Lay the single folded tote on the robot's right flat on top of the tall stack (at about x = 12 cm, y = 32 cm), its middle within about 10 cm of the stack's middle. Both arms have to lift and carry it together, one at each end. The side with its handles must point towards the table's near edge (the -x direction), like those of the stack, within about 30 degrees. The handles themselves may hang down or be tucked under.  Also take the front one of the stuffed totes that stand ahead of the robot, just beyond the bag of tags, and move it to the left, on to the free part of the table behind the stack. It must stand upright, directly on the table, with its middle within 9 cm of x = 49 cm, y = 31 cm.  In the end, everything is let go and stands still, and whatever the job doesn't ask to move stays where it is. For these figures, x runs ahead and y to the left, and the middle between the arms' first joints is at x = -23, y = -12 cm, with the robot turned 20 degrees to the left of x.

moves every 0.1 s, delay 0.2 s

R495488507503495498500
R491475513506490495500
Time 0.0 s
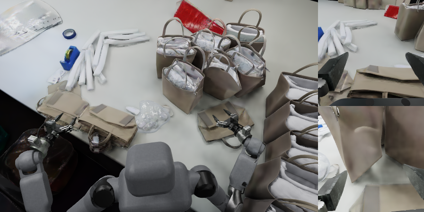C562 R595778384453528583587502549088e593796248 L372739360531525592595494470088e373755213

R485457522508485493500
R480447527507482492500e554461540
R477442530505483491500e559447544
R478445529502485490500
R475444527500486491500
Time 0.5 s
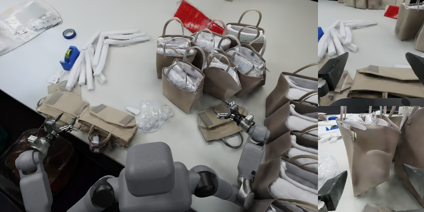C562 R586756394435526572571487569088e611782263 L372739360531525592595494470088e373755213

R474442526500486492500
R471443522497491490500e536403532
R470445519494496486500e531370514
R460457518491504494500
R459467521490513504500
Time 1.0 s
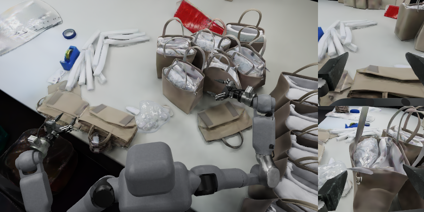C562 R569726406427538556553481583088e629743281 L372739360531525592595494470088e373755213

R457487520487513504500e489412501
R457495520486510502500
R466500518488507501500
R475502515491505501500
R488502510495503500500e486470507
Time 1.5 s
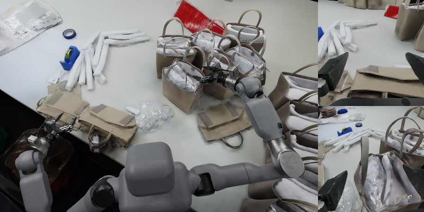C562 R550713418435543562570502572088e628698283 L372739360531525592595494470088e373755213

R496502503e492482501
R502502501
hold
hold
hold
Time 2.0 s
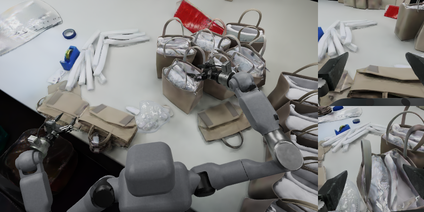C562 R547714420437546562572505570088e624688287 L372739360531525592595494470088e373755213

R489509507500497501473
R478519515500494500473
R471530520499490499480
R467531523499488499494
R475527521498493499500
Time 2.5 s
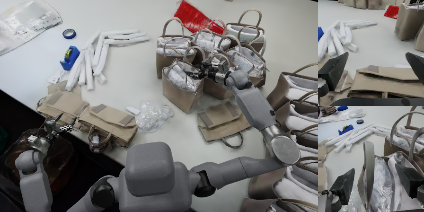C562 R541717424432544558567504574064e621686292 L372739360531525592595494470088e373755213

R482520516
R487511510
R490508506
R495504503500500500460
R499502501500500500460
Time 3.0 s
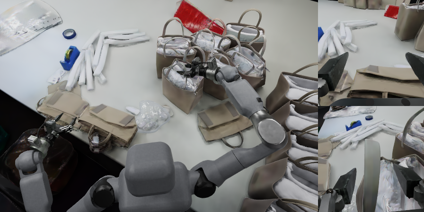C562 R530726432427546552560505580061e613681306 L372739360531525592595494470088e373755213

R500500501500500500460
R500500501500500500467
R500501500500500500479
R500501500500500500481
R500500500500500500481
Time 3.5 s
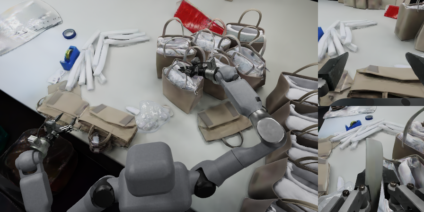C562 R530726433427546552560505580019e612681307 L372739360531525592595494470088e373755213

R500500500500500500481
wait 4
R499487499
R499475498
R494456493
R490444488502499501490
R473444488502496501490
R461450492502495500490
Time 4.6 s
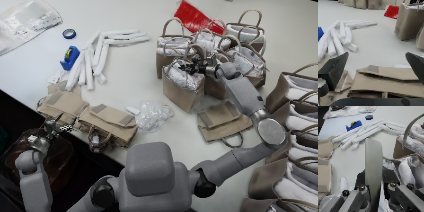C562 R529717430428547551560506580019e611678306 L372739360531525592595494470088e373755213

R446471499501494500490
R439487506501494500490
R437501510500493499490
R437502512501493500490
R437501514501495500490
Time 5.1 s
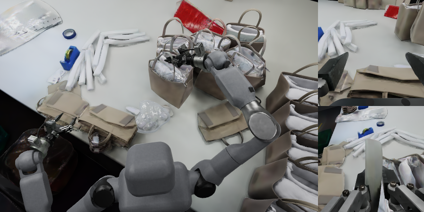C562 R505702430423546545553506585019e599670311 L372739360531525592595494470088e373755213

R437502515500495500490
R436501516500497500490
R437500517
R437502516
R437502516
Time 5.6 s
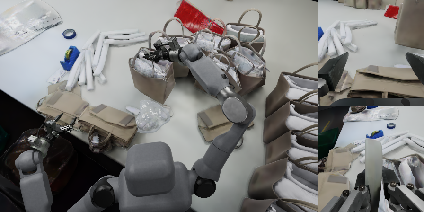C562 R474703438420546539546506588019e578668328 L372739360531525592595494470088e373755213

R437502517
R437501516
R439508516
R441515516e450531523
R455526513e464532520
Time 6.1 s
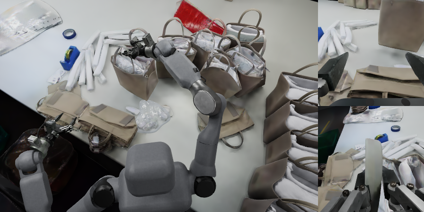C562 R443706447420546539546505589019e553673340 L372739360531525592595494470088e373755213

R467531508
R482530505
R490527503
R494521501
R496517500e503513507
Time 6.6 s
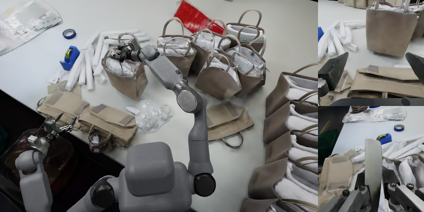C562 R426719452420546539546505589019e539685348 L372739360531525592595494470088e373755213

R498512500e504512506
R498506499
hold
hold
hold
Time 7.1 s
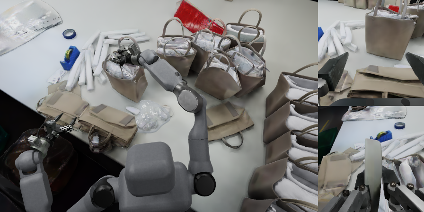C562 R424726452420546539546505589019e540689350 L372739360531525592595494470088e373755213

hold
R500499501500499500540
R500499501500499500540
R500500501500500500534
R499502498500500500515
R499501499
hold
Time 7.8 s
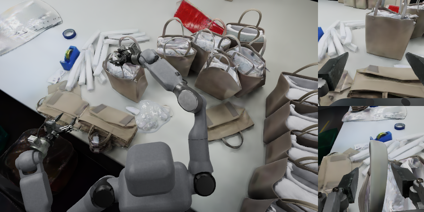C562 R424726453420546539546505589057e540689350 L372739360531525592595494470088e373755213

hold
hold
R515498492503497497500
R530495485506494493500
R549492479509491491500
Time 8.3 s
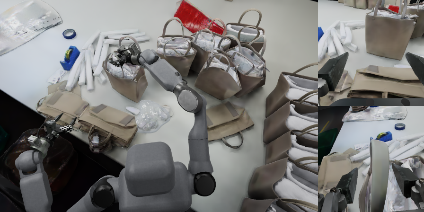C562 R425727451420546537544503590057e544687349 L372739360531525592595494470088e373755213

R558491472510489490500e555475482
R562499467511489488500e559479479
R558501464512488489500
R556509462513486489500
R558516465514486488500
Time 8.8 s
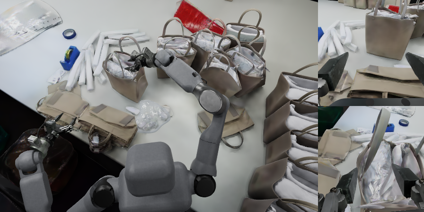C562 R450726438423555532526481595057e564678341 L372739360531525592595494470088e373755213

R558521465513486487500
R555522464513485487500
R554525465513485487500e541500473
R553527465512486487500e540504473
R551528465511486487490
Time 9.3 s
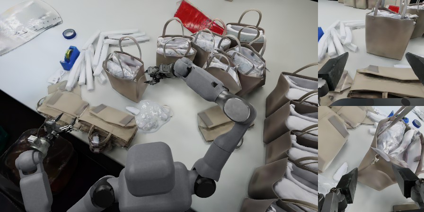C562 R478735420430566527493455589057e585672327 L372739360531525592595494470088e373755213

R550529464511485486490
R549531465511484486493
R548532465511484486500
R548534465511485486500
R547534465511484486500e535522472
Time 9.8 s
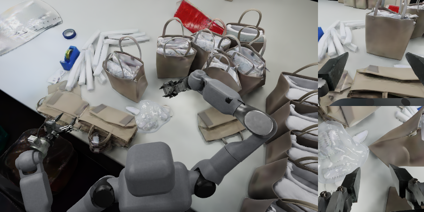C562 R504751402442578524456445571048e602674313 L372739360531525592595494470088e373755213

R546534466510483486500e535527473
R543533466509484487500
R543534467508484487500
R543534467508483487500
R542534468508483486500
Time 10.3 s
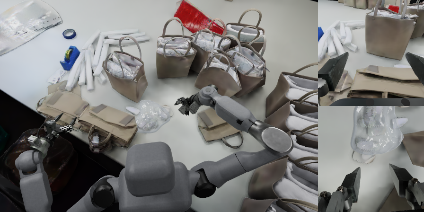C562 R529770385459587526423452542048e618686298 L372739360531525592595494470088e373755213

R539534469508483487500
R537533471509483487500e531598466
R534533473509483488500e518659467
R524529478511483490500
R522527485513487489500e503511455
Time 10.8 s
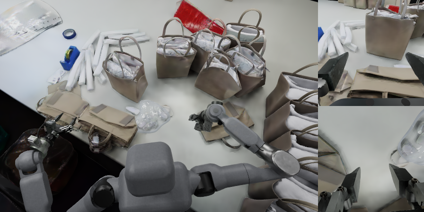C562 R554789369479594528403476508048e632713282 L372739360531525592595494470088e373755213

R524523485508490489500e505467462
R520519485504489491500e504452470
R528527483507484486500e501437467
R537537482511478480500e499439461
R540542482512475476500e498446463
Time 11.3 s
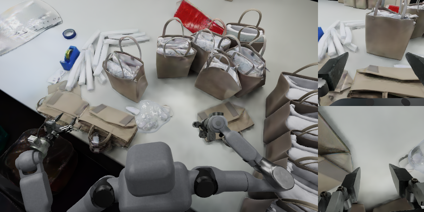C562 R559795366482591537402483496048e633732270 L372739360531525592595494470088e373755213

R540544480512474474500e497453467
R531539480509477477500e497465475
R520531482506482483500e497479484
R507518486501492492500
R501508492
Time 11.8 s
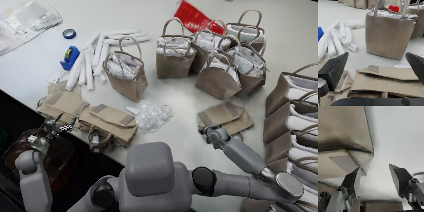C562 R572807364495586551405512470048e633721260 L372739360531525592595494470088e373755213

R499502498
hold
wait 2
R500511505
R500521510
R501530513500501500500
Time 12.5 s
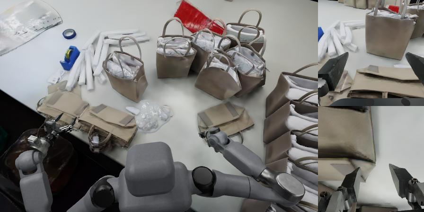C562 R573812363497586551407516466048e633720261 L372739360531525592595494470088e373755213

R500533514
R500527510e501513522
R501520508e500512515
R501510509
R500506507
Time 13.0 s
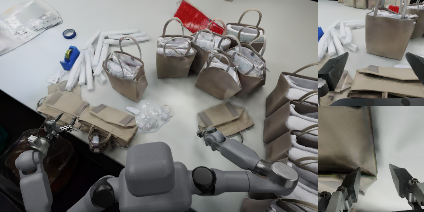C562 R573824368497586550407516467048e634723270 L372739360531525592595494470088e373755213

R500503504500501500460
R501501502500501500460
R500500500500500500462
R499500499500500500481
R501500500500500500491
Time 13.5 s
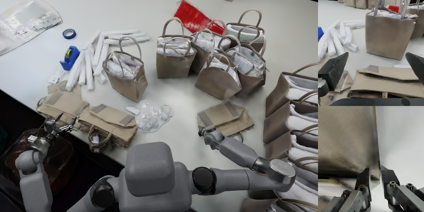C562 R573827370497586551407516468010e634724273 L372739360531525592595494470088e373755213

R501500500500500500491
R500500500500500500491
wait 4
R493500498
R486500496
R475500494 L510503501500503503500e498483494
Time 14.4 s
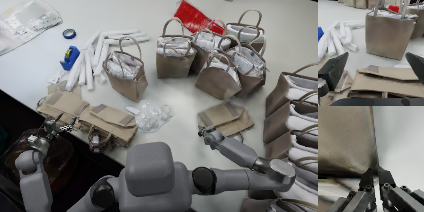C562 R573827370498586551407517468009e634724274 L372739360531525592595494470088e373755213

R468500492 L521505502500506506500e497478493
R464501491 L534511502499509509500
R465501490 L542513502499512511500
R471501491 L554515503500516513500
R477501493 L560518503500518515500e488480509
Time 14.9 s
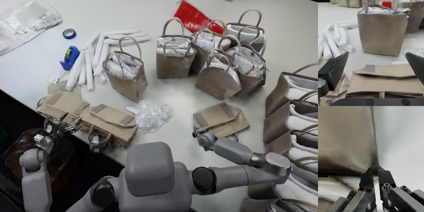C562 R561826368499586552406518469009e633726283 L384742361538529588591506459088e371748213

R486501495499499501539e497496514 L563519502499519515500e486479513
R492501497499499501539e498495508 L562519502499519515500
R497499500500499500532 L561518502501520515460
R499499501500500500513 L562520501501520515460
R499484504500501506500 L562520500501520514462
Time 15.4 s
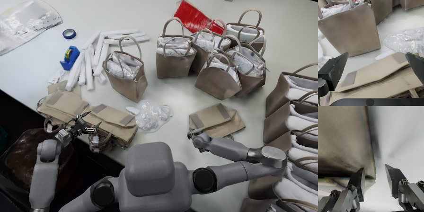C562 R555827365498586550407516468039e632726288 L410750362553540575571527435084e365741220

R499469508500501511500 L563520499501520514481
R505453523504501515500 L562521499502520513492
R508445533507501517500 L564522499503521512500
R526457545508500511500 L563524498504521512500
R537472552508499506500 L563524496504521512500
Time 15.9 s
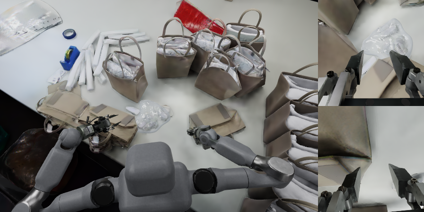C562 R554812371479583552406497467047e634726275 L444761362566553553531546417042e356730243

R548487549506499504500 L563524495504520512500
R554495544504499503500 L563524495505520511500
R562499534501499502500 L563525494506519510500
R564499528500498502500 L562526494507518510500
R567499519499499501500 L561527492508516510500
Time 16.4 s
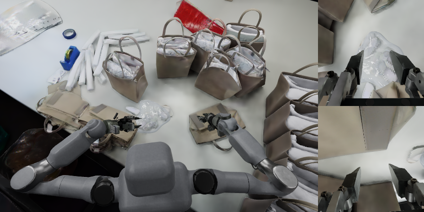C562 R576805391469576557409493460047e634728268 L476773360569562536490558419042e356719277

R569499514498500500500 L561527492509515509500
R569499507497501500500 L560528491509515509500
R569499502497502499500 L559529492510514509500
R568499497497503498500 L558531495511512508500
R567499494497504498500 L558532495511511508500
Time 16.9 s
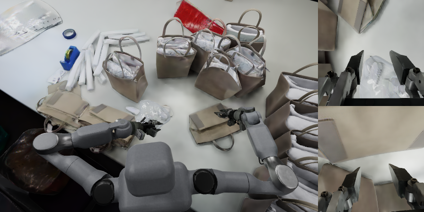C562 R608805395466578553410490458047e634727268 L506786357567568530459567438042e374713313

R566500491496505497500 L555535498511510508500
R566501488496506496500 L554537502511510508500
R558504490497506496500 L545538506510509509500e566503537
R551508491497506496500 L537536510510508508500e559503528
R534514496498503497500 L526528511508506507500
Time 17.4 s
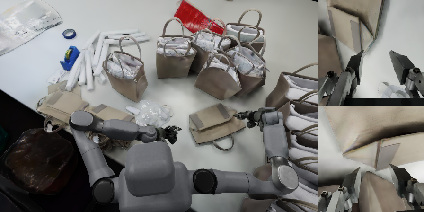C562 R637805390474583550407492465047e634727269 L532802356564570532441571461042e401715338

R521517502499500498500 L519523509506504506500
R509512502 L510512507503502503500
R503505500 L502505502e501508501
L499501501e496507500
hold
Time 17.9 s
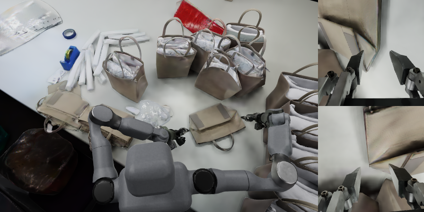C562 R650810389479585548405495468047e634726272 L543812359560572534432569474042e421716345

hold
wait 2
R497510509 L507509506
R495520518500499500500 L515519511500499500500
R494530521 L521527513500498500500
R495534521499498499500 L522529514e520537505
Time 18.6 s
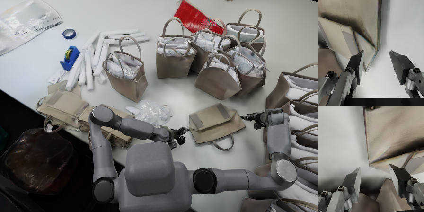C562 R649813391478584549406494467047e634726275 L545814361560572534432569474042e421719346

R496530513 L517524512e512534502
R498523508 L513517509
R499515504 L510510505
R499510503 L507507504
R500505501500500500460 L504504501500500500460e501510499
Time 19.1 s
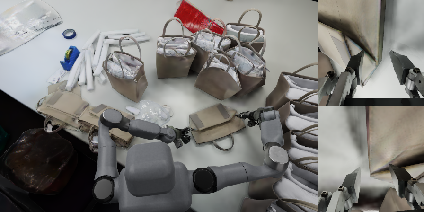C562 R646826400477585548406495465047e632726288 L554826367559572535433569473042e429732348

R500502500500500500460 L502502500500500500460e499508499
R502502499499501499463 L501500499500500500470
R503502498499501499482 L501499500500500500489
R501501499500500500490 L501499500500500500492
R501501499500500500490 L501499500500500500492
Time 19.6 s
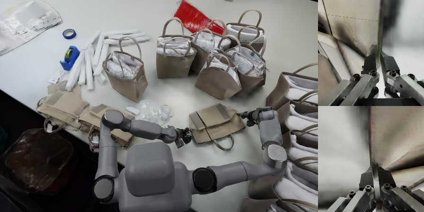C562 R646827401478585548406495466010e632726290 L555827367559572535432568473009e430734348

R501501499500500500491 L500499500500500500492
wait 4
Re499493505
Re497484510
Re495476515
Re492470520
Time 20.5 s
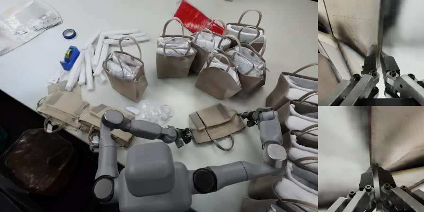C562 R646827401477584549406494466010e631724291 L555827367559573535432568473009e430734348

R500496500e488466525
R501495500e485463530
R501495500e485467528
R502495500
R502495500
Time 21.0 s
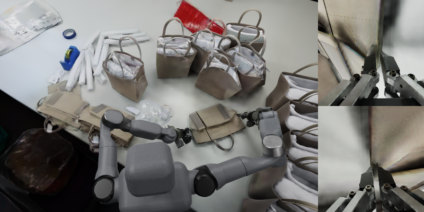C562 R646828401477585548406494466009e629716298 L555827367559573535432568473009e430734348

R501495501
R501495501
R501495501
R501495501
R501495501
R501495501
R501495501
R501495501
R501495501
R501495501
R501495501
R499481500 L502490501
R497468499502502500491 L504479502
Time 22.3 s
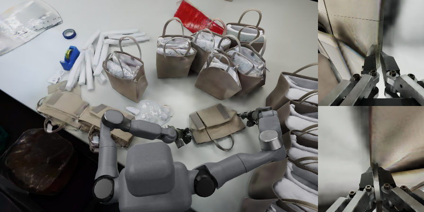C562 R646828401478585547406495465009e626711302 L555827366559573535432568473009e430734348

R491456497504503499490 L505463502501502498492
R490461501505503499490 L502475501e491495499
R485453496506503499490 L500473500501502499492e489496498
R484438486509505495490 L491466493502503498492
R485426478511507492490 L484453492506505495492
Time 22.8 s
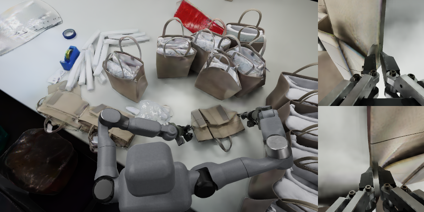C562 R643819396481586547406498467010e627702292 L556816367560572535432569474009e427729347

R481419473512510491490 L473458494508508494492
R477420470513512492490 L467463498509510493492e444488480
R467431478513512495490 L457471510509510493492e436492471
R462440484513513497490 L452476517509510492492
R456444489513513498490 L446479526509510493492
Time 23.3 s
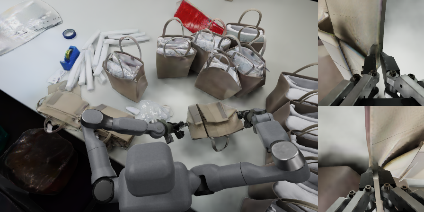C562 R630790387500581559404516477010e615672276 L543796368572561535438578492009e406721341

R453446491513514498490 L444481529508510494492
R451451494512513499490 L443477533507509496492
R451454495511511501490 L444475533507508498492
R450457496510510502491 L443471529507506500492
R450458496510510502491 L440472525506504501492
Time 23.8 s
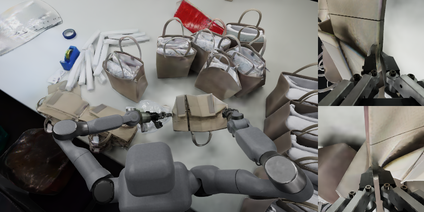C562 R604769383518570569403526499010e601659262 L517784382584547527448584516009e379718323

R446463495509507502491 L438474516505503500492
R444467493507505502491 L436478508503502500492
R444473489504504502491 L435484497500500501492
R445477487502503502491 L435486490499498502492
R447485484500503503491 L436490481497497506492e482487451
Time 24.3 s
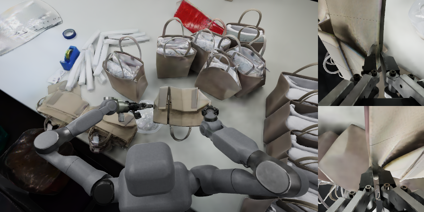C562 R572755381523564574404525509010e594653264 L486771390586545523450582527009e367713305

R449489481499503503491 L439493476496497509492e488475452
R451494478497503504491 L441493471495497513492
R453497478496503504491 L440495469493496515492
R453498479495503505491 L432495467492495520492e560376470
R453499480495504506491 L420495465491493524492e583375474
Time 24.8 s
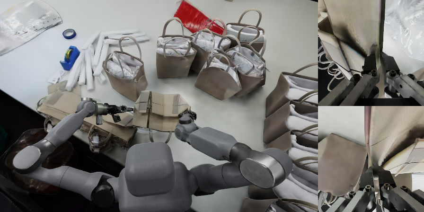C562 R539755372519570569402521505010e581646273 L457767380578558523438576520009e364697284

R452498484493504506491 L412492469489493526492e611386493
R451498488490504505491e478497525 L416491474487494525492e619419517
R448496496489505506491e477500535 L422493486486496523492
R444497501488506506491 L425493493486498521492
R444494510490506505491 L426492504488498518492e549506553
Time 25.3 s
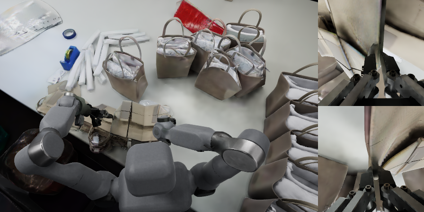C562 R505759360510585552401511500010e566644289 L420762364547588510412547503009e407651285

R444491519493506504491e465509541 L427491512490499516492
R445491524496506503490e464514543 L428495518494500511492
R443494524498506502490 L430498521497500508492
R450510521500506500490 L436512517499499504492
R456525519501505500490e462536549 L442524515
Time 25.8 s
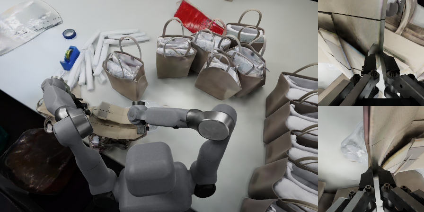C562 R475760365504592538400505499010e551650312 L388758369526597496403526499009e423653305

R477537514501505499490e483546558 L458527509
R491545505499505500490 L472524505
R507539503500505498490 L486520504
R515533503501505497491e498521518 L492519502e497513513
R517524505502504497490e501516513 L496517501e501511512
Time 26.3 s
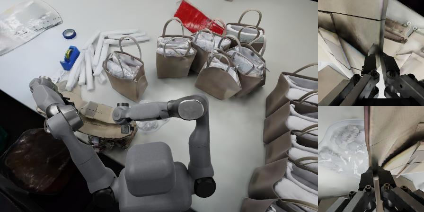C562 R455777369503593537400503500010e537668335 L367768375523597496403523498009e409665314

R517520504501504497490 L495516498
R515512507502504497490 L498514499
R515507509503504497490e502506504 L500513499
R515501510503504497490e503503502 L501508499
R514498507502505498490 L502504498
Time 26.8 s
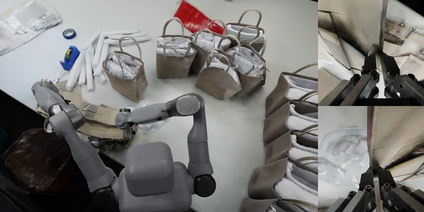C562 R456790368503593536400503500010e536678343 L365776375522597496403522498009e408669318

R514494509503504497490 L502503499
R514494510502504497490 L502502499
R514494510502504497490 L502502499
R514494510503504497490 L502502499
R510495509503503498490 L501502499
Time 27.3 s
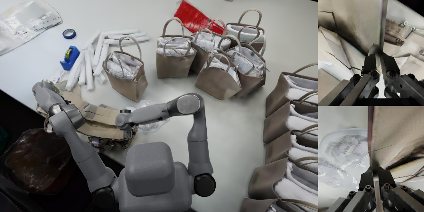C562 R456791368503593536400503501010e537681346 L365777375522597496403522498009e408669318

R507497506
R505498503
R503499502
R502499501
hold
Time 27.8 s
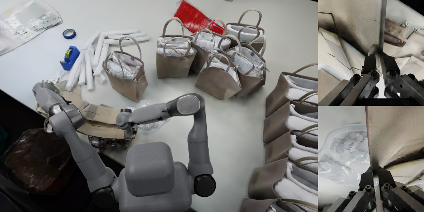C562 R459790370506592538400505503010e537679344 L365777375523597496403523498009e408669318

hold
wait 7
R500500500500500500529 L499500500499500500530
R500500500500500500529 L499500500499500500530
R499500500500500500524 L499499501500500500524
R499500500500499500508 L500499501500500500508
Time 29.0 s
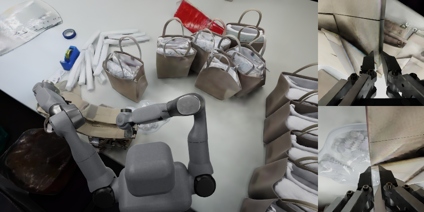C562 R459790370506592538400505504030e537678344 L365777375523597495403523498029e408670319

hold
hold
hold
hold
R504486496 L504489495503500499500
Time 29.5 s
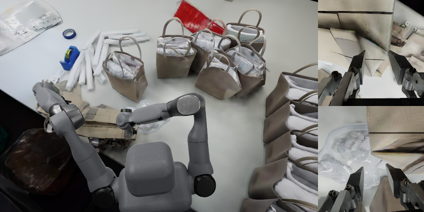C562 R459790370506592538400505504037e538678343 L365777375523597496403523498037e408669318

R510471492 L508477491506500499500
R513461489 L512468489508500498500
R514458487 L515467487509500497500
R513465488 L513474487509500498500
R511473490 L511481489508500498500
R506487494 L508491494504500498500
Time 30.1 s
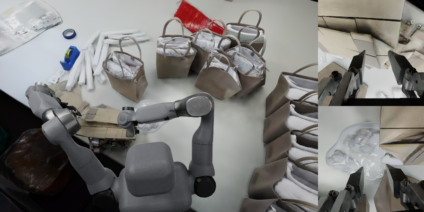C562 R465775365507592538400506504037e545671339 L369765370526596507403526501037e410659307

R501495498 L503497497
hold
hold
hold
hold
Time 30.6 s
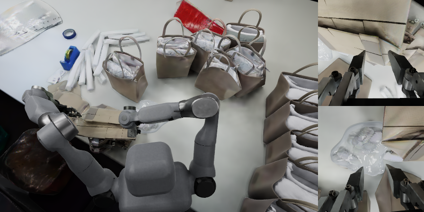C562 R467770364506592538400505504037e549668337 L371762368528595511404528502037e411655301

hold
hold
hold
hold
hold
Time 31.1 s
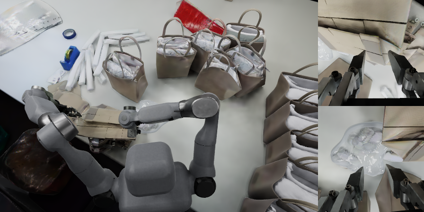C562 R467770363506592538400505504037e549668337 L372762368528595512404528502037e411655300

hold
hold
hold
hold
hold
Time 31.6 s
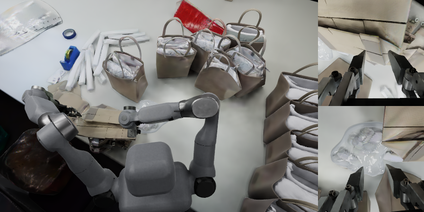C562 R467770363506592538400505504037e549668337 L372762368528595512404528502037e411655300

done
